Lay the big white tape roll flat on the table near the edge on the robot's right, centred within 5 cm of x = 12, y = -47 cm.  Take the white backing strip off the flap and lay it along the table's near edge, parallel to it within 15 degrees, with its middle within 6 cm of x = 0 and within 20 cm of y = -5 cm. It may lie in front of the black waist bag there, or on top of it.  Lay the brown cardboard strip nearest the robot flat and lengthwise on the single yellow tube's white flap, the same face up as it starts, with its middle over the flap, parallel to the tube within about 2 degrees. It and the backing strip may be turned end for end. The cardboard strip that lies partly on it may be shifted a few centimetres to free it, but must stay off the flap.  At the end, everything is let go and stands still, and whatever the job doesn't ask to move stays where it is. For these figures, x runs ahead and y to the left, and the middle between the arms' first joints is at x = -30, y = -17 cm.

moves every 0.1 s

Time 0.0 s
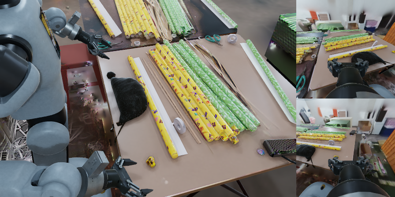C544 R500685355567561541551501414102e358640323 L455680519581558502502500400102e312632481

R506503514501500500500
R511507527502500500500
R510504525e512504489
R510503525503499500500e514502484
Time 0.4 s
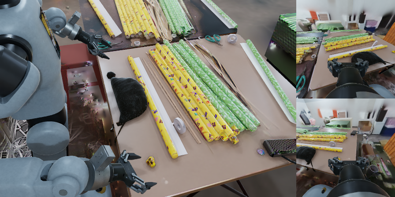C544 R504687362568560542551503414102e362644322 L455680519581558502502500400102e312632481

R511507530
R512508535503499500500
R513507535503499500500
R514508534503499500500e523515494
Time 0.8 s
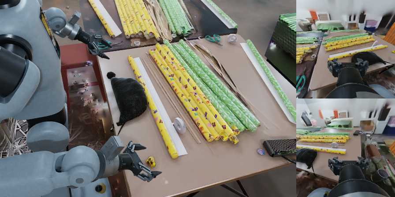C544 R509691374567559544551506414102e369650321 L455680519581558502502500400102e312632481

R514506534503499500500e524513491
R513508534503499501500
R514508535503499500500
R514508533503499500500e524517503
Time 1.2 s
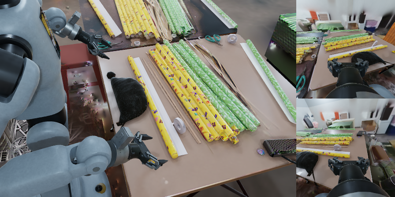C544 R514693386567558547552509415102e377656321 L455680519581558502502500400102e312632481

R513508534503499501500e525515501
R513509534503499500500
R513508534503499500500
R514509533503500501500
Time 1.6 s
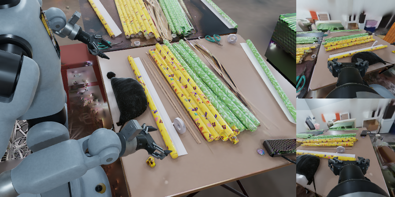C544 R520697400566556550552513416102e387663324 L455680519581558502502500400102e312632481

R515507534503500500500e528514505
R512507532503499500500e526510502
R507505520
R507504516501500500500
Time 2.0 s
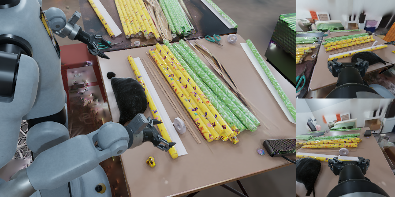C544 R524699410566555552553516417102e395667325 L455680519581558502502500400102e312632481

R507504516502500500500e517504498
R506504517e519502494
R505504511
R504502511501499500500
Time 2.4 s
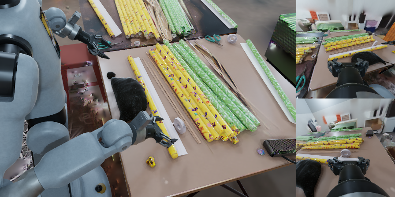C544 R526701416565554553553517417102e401668325 L455680519581558502502500400102e312632481

R504502508e514499493
R504502507e516497489
R503502505
R502501506501500500500
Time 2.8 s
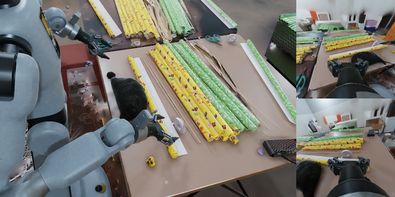C544 R527701418565554554553518417102e405668323 L455680519581558502502500400102e312632481

R502501506e513497491
R502502506e517496487
R502502503
hold
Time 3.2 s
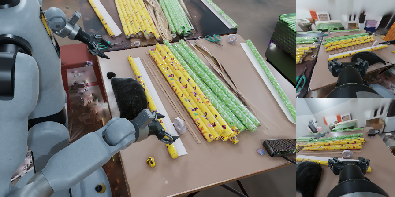C544 R528702420565553554553519417102e409667320 L455680519581558502502500400102e312632481

hold
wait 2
R506506505500501500500
R510511510500502501500
R511513511
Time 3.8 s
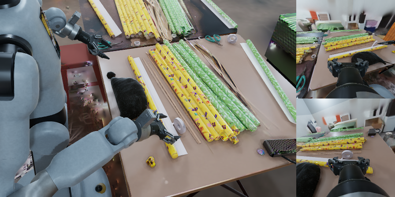C544 R530704422566554553552519417102e411669322 L455680519581558502502500400102e312632481

R506507506e516498495
R506506504e518496490
R506506505
R506506506
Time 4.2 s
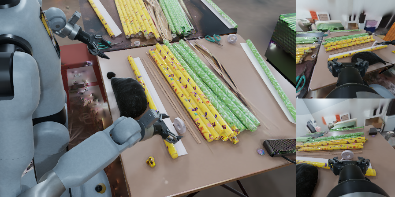C544 R533707424566554553551519416102e417669321 L455680519581558502502500400102e312632481

R506504505e513498496
R505503504e515496493
R504504503
R503504503
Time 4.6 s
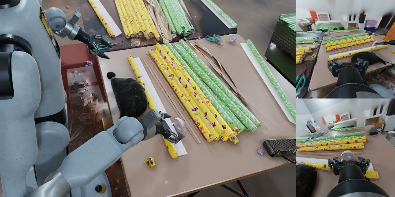C544 R535708426566554553551519416102e421668320 L455680519581558502502500400102e312632481

R504503503500501500500
R504502503e512496495
R502501503500500499460e511495493
R501501500499499499460
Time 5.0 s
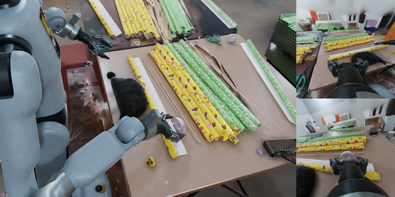C544 R536709426566553552551519416084e424667320 L455680519581558502502500400102e312632481

R499501500500500500460
R500500500500500500460
R500500500500500500460
R500500500500500500460
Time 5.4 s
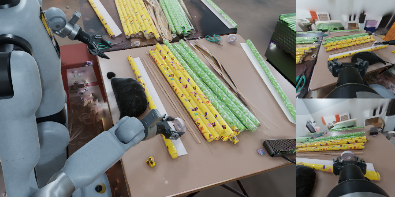C544 R536709427566553552551519416070e424667320 L455680519581558502502500400102e312632481

R500500500500500500460
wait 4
R501482500
R502463500
R503458495493497497490
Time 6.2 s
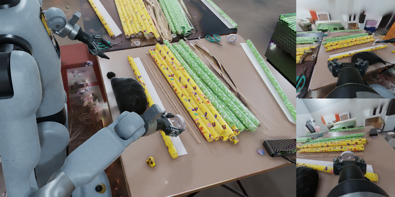C544 R535702426565556551551517416070e426666319 L455680519581558502502500400102e312632481

R502467489486495494490e530483480
R500479486483494494490e535478475
R497488487482492494490
R497492487483492495490
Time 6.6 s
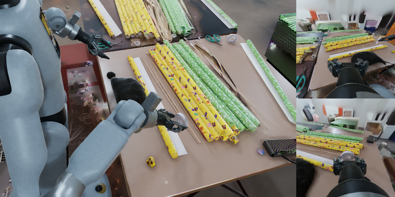C544 R535695420566562543558494419070e439657310 L455680519581558502502500400102e312632481

R497493486482492495490e557449470
R499493485481492495490e561442475
R499493485481491495490
R499493485482491496490
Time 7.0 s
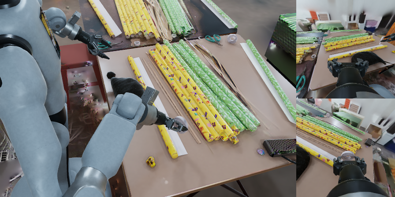C544 R534694414565569533566471430070e461636302 L455680519581558502502500400102e312632481

R498494484482491497490
R499494484482491497490e549433504
R500494483481491497490
R501495483481490497490
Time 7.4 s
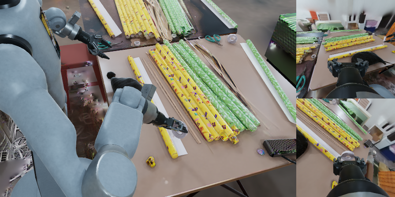C544 R532693408563574523573454448070e479611304 L455680519581558502502500400102e312632481

R500496485482489498490
R499497484482490499490
R499497484482490499490e529434535
R500497484482489499490e524436540
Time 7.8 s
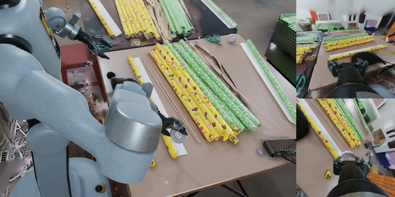C544 R531694402560579512578444472070e491587315 L455680519581558502502500400102e312632481

R500498482482489500490
R500500482482490501490
R499502483483490502490e511449550
R501502483483489502490e507451554
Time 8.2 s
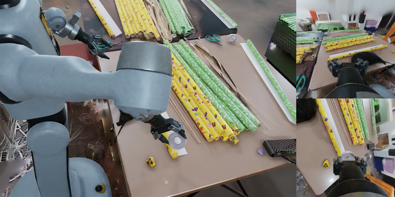C544 R529695396557582502582443498070e496567333 L455680519581558502502500400102e312632481

R502502481482489502490
R501503482482489503490
R500503483483489503490e498469554
R501503483484489503490e496473554
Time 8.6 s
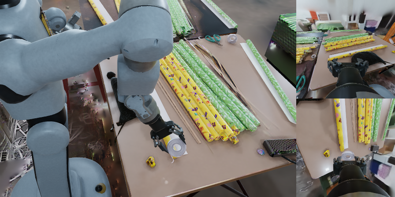C544 R528698389553585490584451524070e496554353 L455680519581558502502500400102e312632481

R501504483484489504490
R501505483484489505490
R500506483484489506490e492488550
R500506482484489506490e491491551
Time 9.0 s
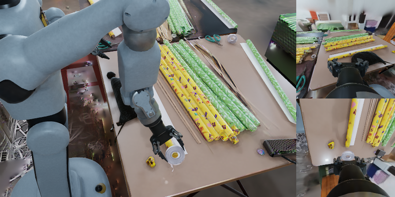C544 R526701383547586480582466547070e494549370 L455680519581558502502500400102e312632481

R502505483485489506490
R501506483486489507490
R500507483486489507490
R499509482485489508490
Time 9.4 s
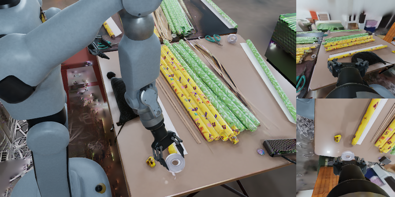C544 R525704376542585469575486565070e492550383 L455680519581558502502500400102e312632481

R498510483486489508490
R500513489491494505490
R499516495496498502490
R500516498498499501490e510518495
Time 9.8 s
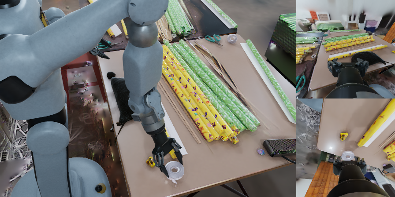C544 R525709372540584463570499572070e495555385 L455680519581558502502500400102e312632481

R500513498e509515493
R499511499499500501490
R499509500
R500507500499499501490
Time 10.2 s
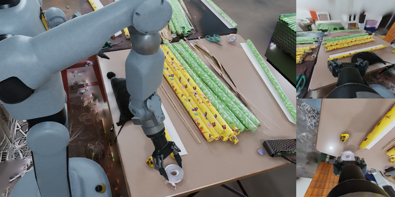C544 R525713372539584462569500572070e497560384 L455680519581558502502500400102e312632481

R500506499
R500506498e503507497
R500507498499499500490e504508497
R500506499
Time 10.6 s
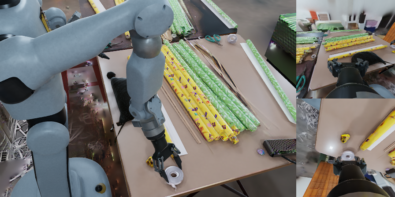C544 R525716371539584462569501573070e498562384 L455680519581558502502500400102e312632481

R500503500
hold
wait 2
R500502500
R500505500
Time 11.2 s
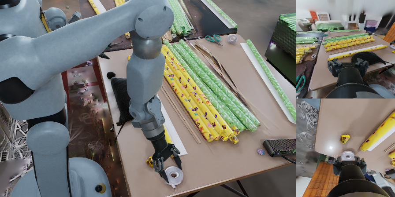C544 R525717372539584462568501573070e498563385 L455680519581558502502500400102e312632481

R500504499
R500504499
R500504500
R500500500
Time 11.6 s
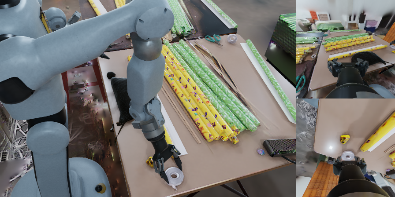C544 R525718371540583461568501573070e499564385 L455680519581558502502500400102e312632481

R500500500
hold
hold
R500500500500500500523
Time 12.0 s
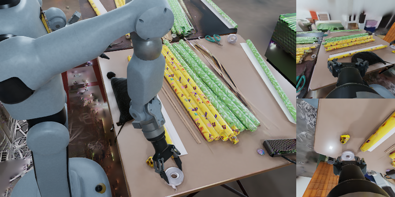C544 R525718371539583461568501573070e499564385 L455680519581558502502500400102e312632481

R500500500500500500523
R500500500500500500520
R500500500500500500507
hold
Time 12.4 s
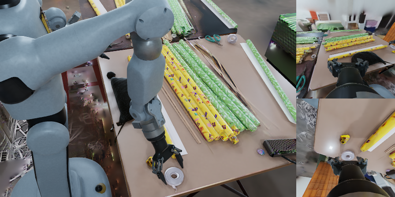C544 R525718371539584462568501573091e499564385 L455680519581558502502500400102e312632481

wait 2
R499489501
R497477502
R496462505
R494455507
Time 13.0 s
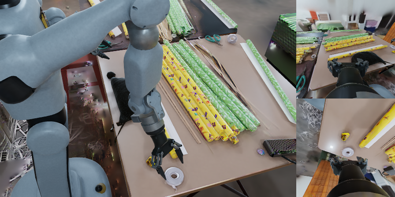C544 R524707372539583461569502573091e495555384 L455680519581558502502500400102e312632481

R495455507e482460485
R495460505e484466482
R496478504
R499492503
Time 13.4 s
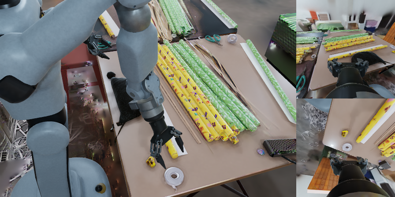C544 R523695374540583461569501573091e489543380 L455680519581558502502500400102e312632481

R498500501
hold
hold
L513502494502501502460
L527503488503503504460
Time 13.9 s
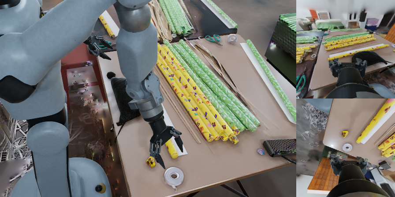C544 R523695374539583461569501573091e489543380 L456682519580560503503501400094e312633482

L529499484503504502460e514508539
L528500485504504503460e516503547
L529505482505505506460
L534503480506506506469
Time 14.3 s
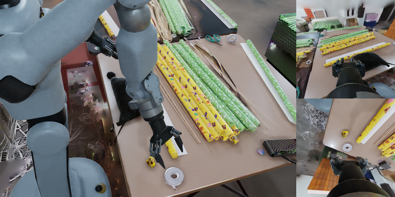C544 R523695374539583461568501573091e489543380 L471682513576565502497507400030e323632509

L520504486504505504484
L519505486505507506494
L525508484507508508500e567458580
L526506487509508507500
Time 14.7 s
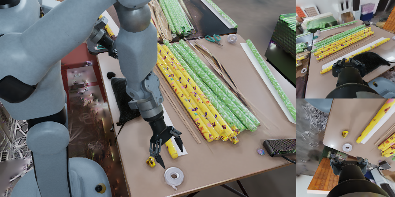C544 R523695374539583461568501573091e489543380 L480684506570571501486514402020e343618538

L523510486508509509500
L526511484509511511500e591459546
L527510489512513511500e588456534
L525514491512513514500e603442525
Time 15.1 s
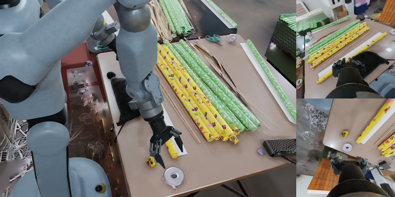C544 R523695374539583461568501573091e489543380 L488687496564577496473517405020e368610552

L520512498512511512500e590443520
L522514504516514515500e608422514
L525517508520517518500e625403505
L527519513524521521500e637388494
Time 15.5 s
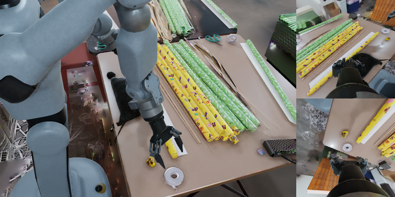C544 R523695374539583461568501573091e489543380 L493690486559580489463514408020e383608555

L529519522528523522500e644373479
L530519536531525522500e641363465
L531516553534525521500e629361450
L529507570531516515500e592377451
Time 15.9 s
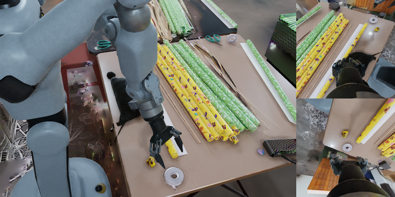C544 R523695374539583461568501573091e489543380 L497699473536592486435514426020e422587549

L526497571524507507500e552407460
L523497539513506504500e533451466
L509511498505512510500
L515511490505515510500
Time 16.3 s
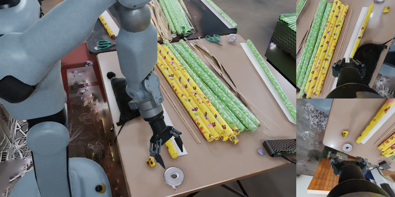C544 R523695374539583461568501573091e489543380 L503700484526596497424519438020e439565536

L516511493505514510500
L509508497503508506500e528484465
L510507498502507505500e525483463
L507507498502510506500
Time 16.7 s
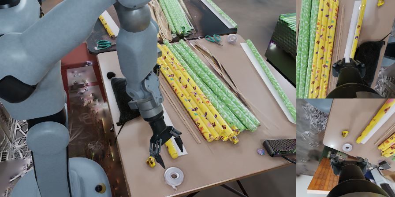C544 R523695374539583461568501573091e489543380 L506704481514599498413512451020e451560521

L510506496502510506500
L506504499501505503500e514493474
L506504498501504502500e513492474
L505503500502504503500
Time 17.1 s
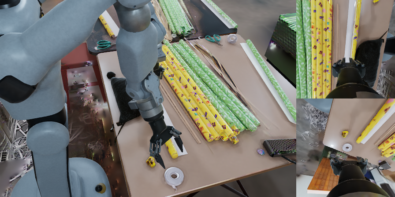C544 R523695374539583461568501573091e489543380 L508706479508600498408507461020e458558511

L506504498501505503500
L505504498500505503500
L504504497501505503500
L504504497501504503500
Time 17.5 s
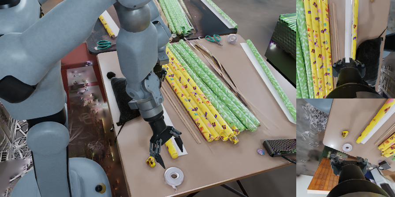C544 R523695374539583461568501573091e489543380 L509708477502600499405502468020e461559506

L503503497500503502500
L503501501
hold
hold
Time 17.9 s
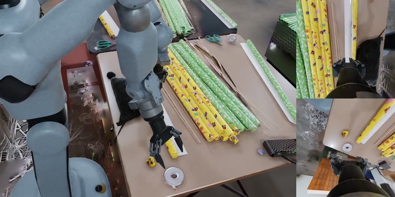C544 R523695374539583461568501573091e489543380 L510708477501600499405501470020e462560505

hold
L500503500
L500506500
L500507500
L501506500
L502506500
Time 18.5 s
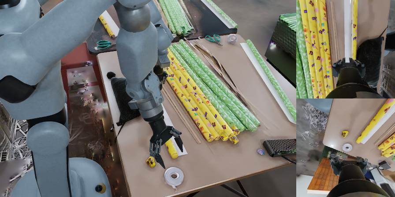C544 R523695374539583461568501573091e489543380 L510711477501600499405501470020e463562504

L501506500
L501506501
L501506501
L501506500
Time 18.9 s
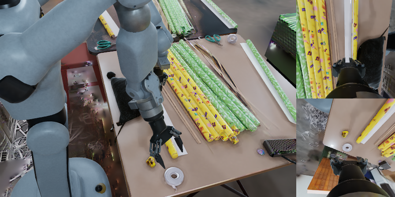C544 R523695374539583461568501573091e489543380 L510713477501600499405501470020e464564504

L501506500
L501506500
L501506500e501508504
L501505500e500507505
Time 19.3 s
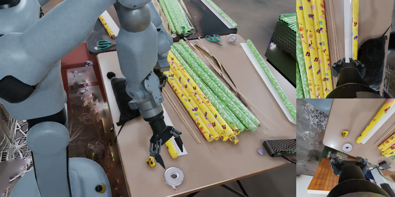C544 R523695374539583461568501573091e489543380 L510715477501600499404501470020e464566504

L500504500
L501503501
L501502501
L501502501
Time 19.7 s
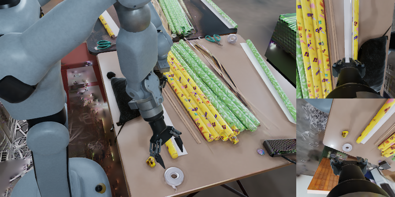C544 R523695374539583461568501573091e489543380 L510716477501600499405501470020e464567505

L501503500
L500503500
L501503500
L500500500
hold
L500499500
hold
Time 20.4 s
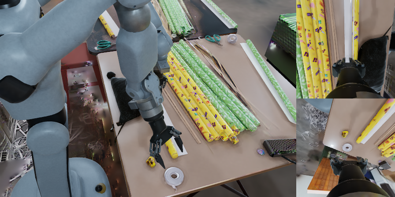C544 R523695374539583461568501573091e489543380 L510717477501600499405501470020e465567505

L500500500500500500480
L500500500500500500480
L499501500500500500488
L499501500500500500492
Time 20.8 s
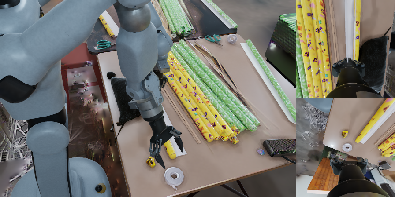C544 R523695374539583461568501573091e489543380 L510717477501600499405501470008e465567505

L499500500500500500492
L499500500500500500492
hold
L501484500
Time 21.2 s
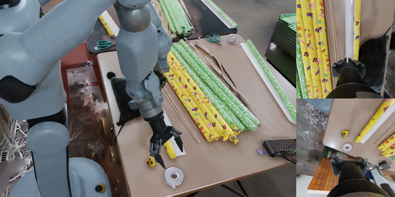C544 R523695374539583461568501573091e489543380 L510717477501600499405501470008e464567505

L501467500
L495454498
L486452495
L472470491
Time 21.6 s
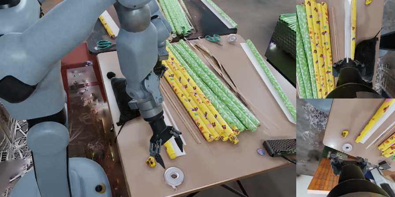C544 R523695374539583461568501573091e489543380 L507700476502600499405502470008e458554507

L465487489
L460497489
L463497488500502501492
L463498488e493486495
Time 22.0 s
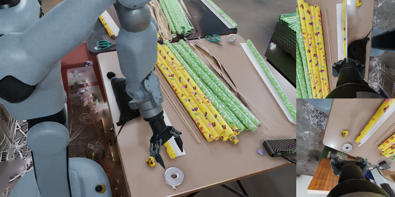C544 R523695374539583461568501573091e489543380 L493697472502600499404502470008e453549510

L461499488e495485492
L461500490
L461501490
L461500490
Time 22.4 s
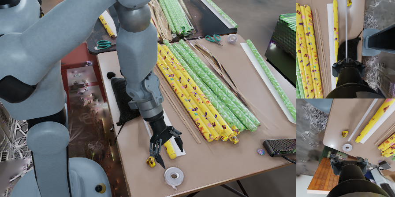C544 R523695374539583461568501573091e489543380 L481698468502600499404502471008e451545509

L462500489e498488489
L462500489500502501492e499488485
L462501492
L467513493
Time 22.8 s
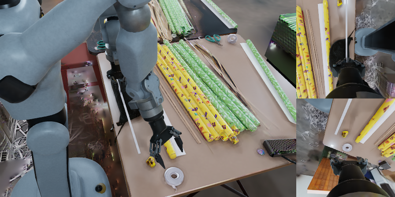C544 R523695374539583461568501573091e489543380 L467698465502600500404501472008e451542506

L474523493
L478526494e519521493
L487515497e511511493
L494514499
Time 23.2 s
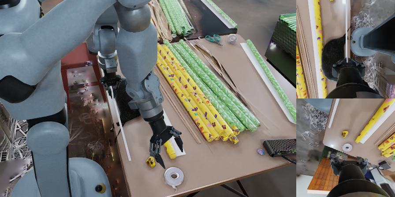C544 R523695374539583461568501573091e489543380 L459706462501600499404501473008e457549505

L500516500
L500517501
L502514501
L501511501
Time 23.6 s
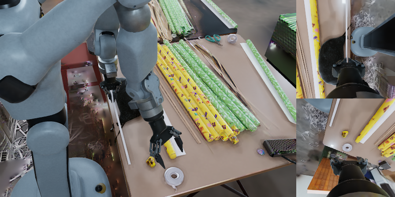C544 R523695374539583461568501573091e489543380 L458711462501600499404500473008e460554504

L501509501
L502508500
L502507500e502509504
L502507501e502509505
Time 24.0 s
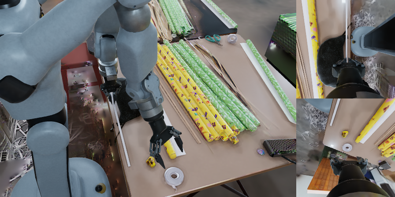C544 R523695374539583461568501573091e489543380 L458715462501600499404500473008e461558504

L502507500
L502505500
L502503501
L502501501
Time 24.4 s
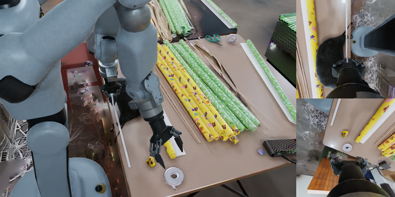C544 R523695374539583461568501573091e489543380 L458717462501600499404500473009e462560505

hold
hold
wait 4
L500500500500500500514
L500500500500500500508
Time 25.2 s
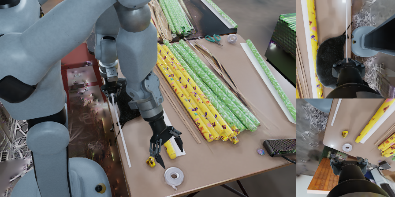C544 R523695374539583461568501573091e489543380 L459717462501600499404501473009e462560505

L500500500500500500506
hold
hold
hold
L500482500
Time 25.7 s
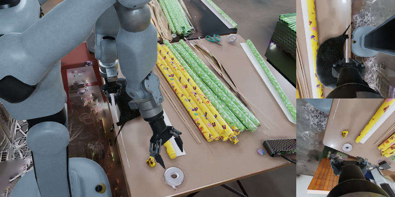C544 R523695374539583461568501573091e489543380 L459716462501600499404501473016e460558505

L500463500
L503451507
L504450515
L510470526
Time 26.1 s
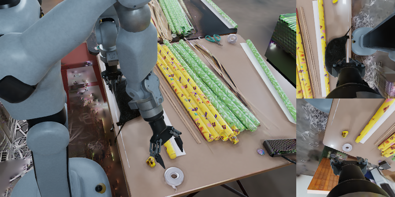C544 R523695374539583461568501573091e489543380 L461698467501600499404501473016e450543508

L512490532500499500500
L513499535e489490503
L512498524e494490496
L512499525501498499500
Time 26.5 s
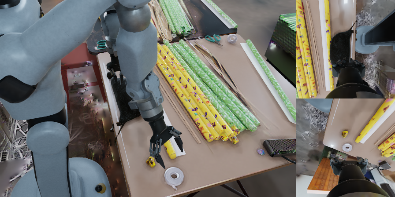C544 R523695374539583461568501573091e489543380 L465697478501600499404500472016e445538510

L512500529
L516500536500498500500
L512500525
L513500525
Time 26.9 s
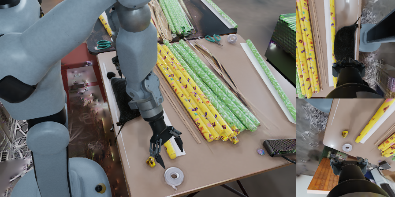C544 R523695374539583461568501573091e489543380 L470697489500600499404500471016e442538513

L513500528500498500500
L517500536500497499500
L513500524
L512500525
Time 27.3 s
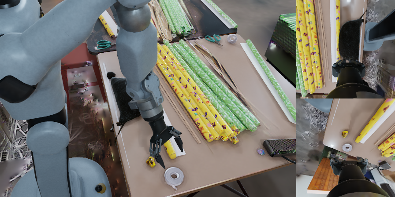C544 R523695374539583461568501573091e489543380 L475697500501600499405500469016e440539516

L513500529
L516501537501498500500
L511501525e494508514
L511501524500498499500e492509517
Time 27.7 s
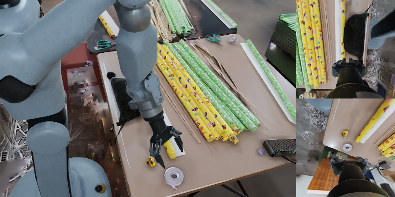C544 R523695374539583461568501573091e489543380 L479698511500600500405500469016e439540519

L512501528
L516501536
L512501525
L511501525500498500500e495511514
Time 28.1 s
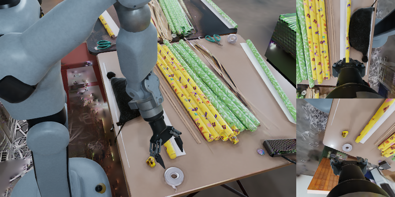C544 R523695374539583461568501573091e489543380 L484698521501600499405501467016e438543523

L512501529e493514517
L517501536500497499500
L514500524
L511506524
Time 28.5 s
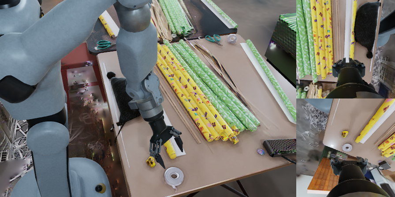C544 R523695374539583461568501573091e489543380 L489698532501600499406501466016e437548528

L510512527
L512515532e503524514
L510510523e499519512
L508511515
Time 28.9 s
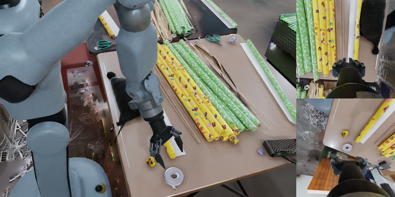C544 R523695374539583461568501573091e489543380 L492703543501600499406501466016e438556532

L507514510
L504515511
L504512509
L503509507
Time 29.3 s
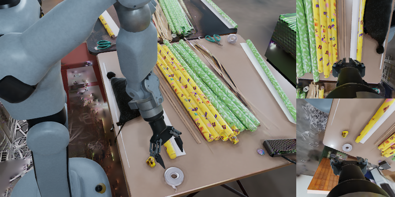C544 R523695374539583461568501573091e489543380 L494708546501600499406501466016e441560532

L502508505
L502507504
L502506504
L502505504
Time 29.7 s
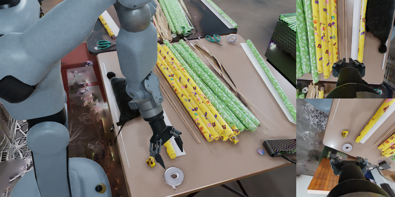C544 R523695374539583461568501573091e489543380 L495711548501600499406501466016e442563532

L501505504
L501506503
L501504502
hold
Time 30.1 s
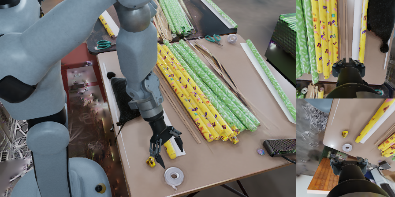C544 R523695374539583461568501573091e489543380 L495712549501600499406501465016e443565533

hold
hold
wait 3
L499503499
L498505499500499500500
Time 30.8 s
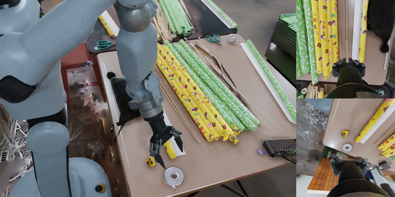C544 R523695374539583461568501573091e489543380 L495713549501600499406501465016e443565533

L498506499
L499505499
L499505499
L500506500
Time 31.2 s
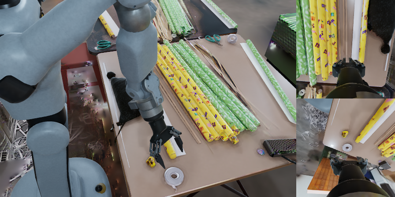C544 R523695374539583461568501573091e489543380 L495715548501600499406500465016e443567533

L500505501
L501504501
L502503500
L501503500
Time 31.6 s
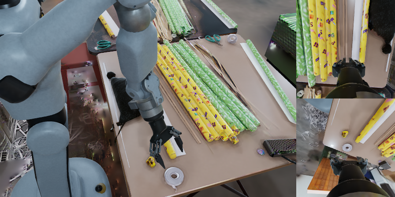C544 R523695374539583461568501573091e489543380 L494717549501600499407500464016e444568533

L501502500
L501502500
L500500500
hold
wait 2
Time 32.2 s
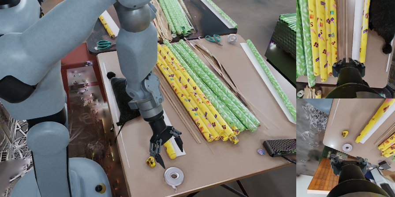C544 R523695374539583461568501573091e489543380 L495717549501600499407501464016e444568533

L500501500500500500484
L500501500500500500484
L500501500500500500491
L500500500500500500495
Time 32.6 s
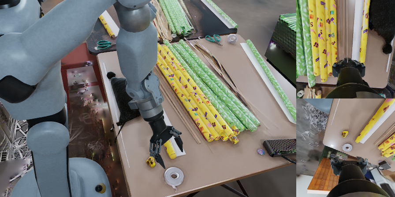C544 R523695374539583461568501573091e489543380 L495717549501600499407501464006e444568533

L500500500500500500495
L500500500500500500495
L500495500
L499489500500502500495
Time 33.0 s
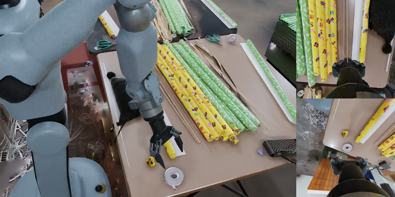C544 R523695374539583461568501573091e489543380 L495716549501600499406501465006e443567533

L499488499
L498492498500503500495
L491486496
L487478493500502500495
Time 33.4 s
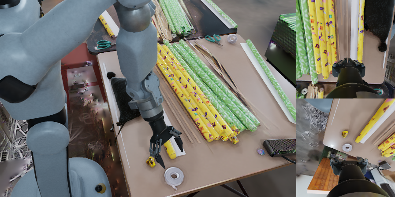C544 R523695374539583461568501573091e489543380 L493711548501600499405501468006e441563533

L484488490500502500495
L482502488500503501495e487495508
L480507489e489501509
L491503492
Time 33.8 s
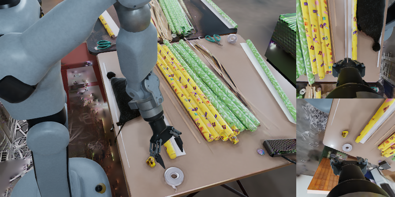C544 R523695374539583461568501573091e489543380 L486710545500600500404500471006e437560535

L498505496
L500508500
L499509500
L501506501
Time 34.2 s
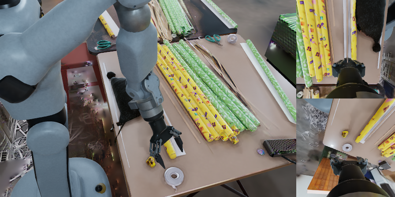C544 R523695374539583461568501573091e489543380 L486713544500600499404500471006e437562535

L502505501
L502506501
L502506500
L502505500
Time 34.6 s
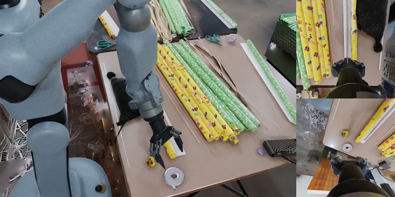C544 R523695374539583461568501573091e489543380 L486716544500600499404500471006e438563536

L502503500
L502501501
L502499501
L502499501
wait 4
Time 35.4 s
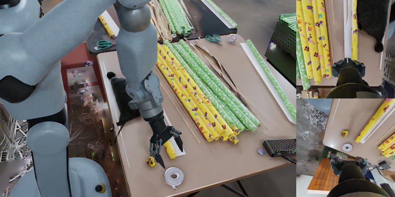C544 R523695374539583461568501573091e489543380 L486716544501600499404500471006e438564536

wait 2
L500500500500501500514
L500500500500501500507
L500500500500500500505
hold
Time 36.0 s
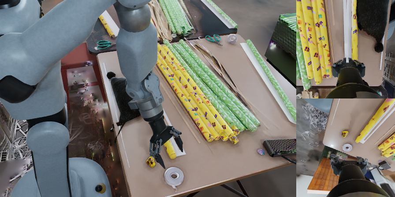C544 R523695374539583461568501573091e489543380 L486716544501600499404500472013e438563535

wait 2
L500486500
L500472500
L499461501
L494458502
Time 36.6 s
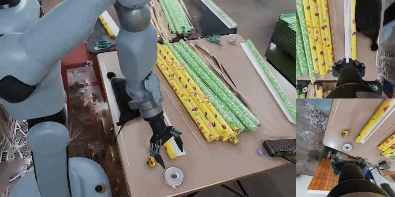C544 R523695374539583461568501573091e489543380 L486704545501600500404501472013e433556535

L491456507499500500540e465477509
L490457510499500500540e461481512
L489458511499499499534
L490457511500500499515
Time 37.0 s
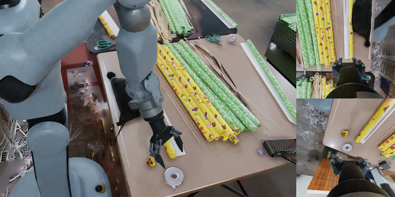C544 R523695374539583461568501573091e489543380 L483686550501600499404501471053e420548538

L492476506500500500505
L497494501e490501505
L496502498e495506506
L498502498
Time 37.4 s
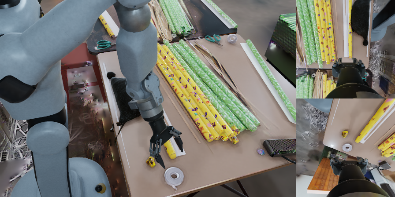C544 R523695374539583461568501573091e489543380 L481682551501600500404501471055e416546539

L499501498
L499501498
hold
hold
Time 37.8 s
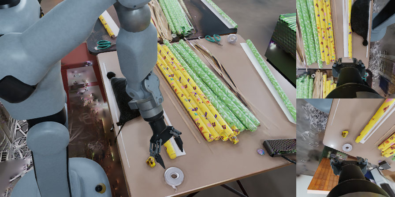C544 R523695374539583461568501573091e489543380 L481682551501600499404501471055e416546539

hold
hold
hold
hold
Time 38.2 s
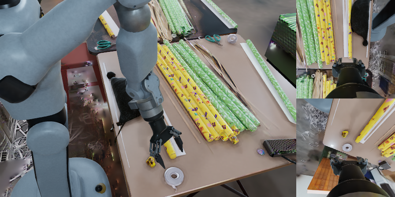C544 R523695374539583461568501573091e489543380 L481682551501600499404501471055e415546539

hold
hold
hold
hold
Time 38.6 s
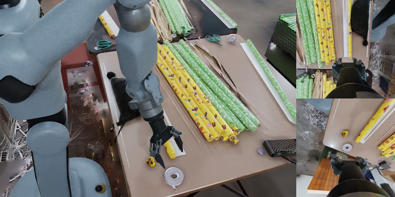C544 R523695374539583461568501573091e489543380 L481682551501600499404501471055e415546539

done
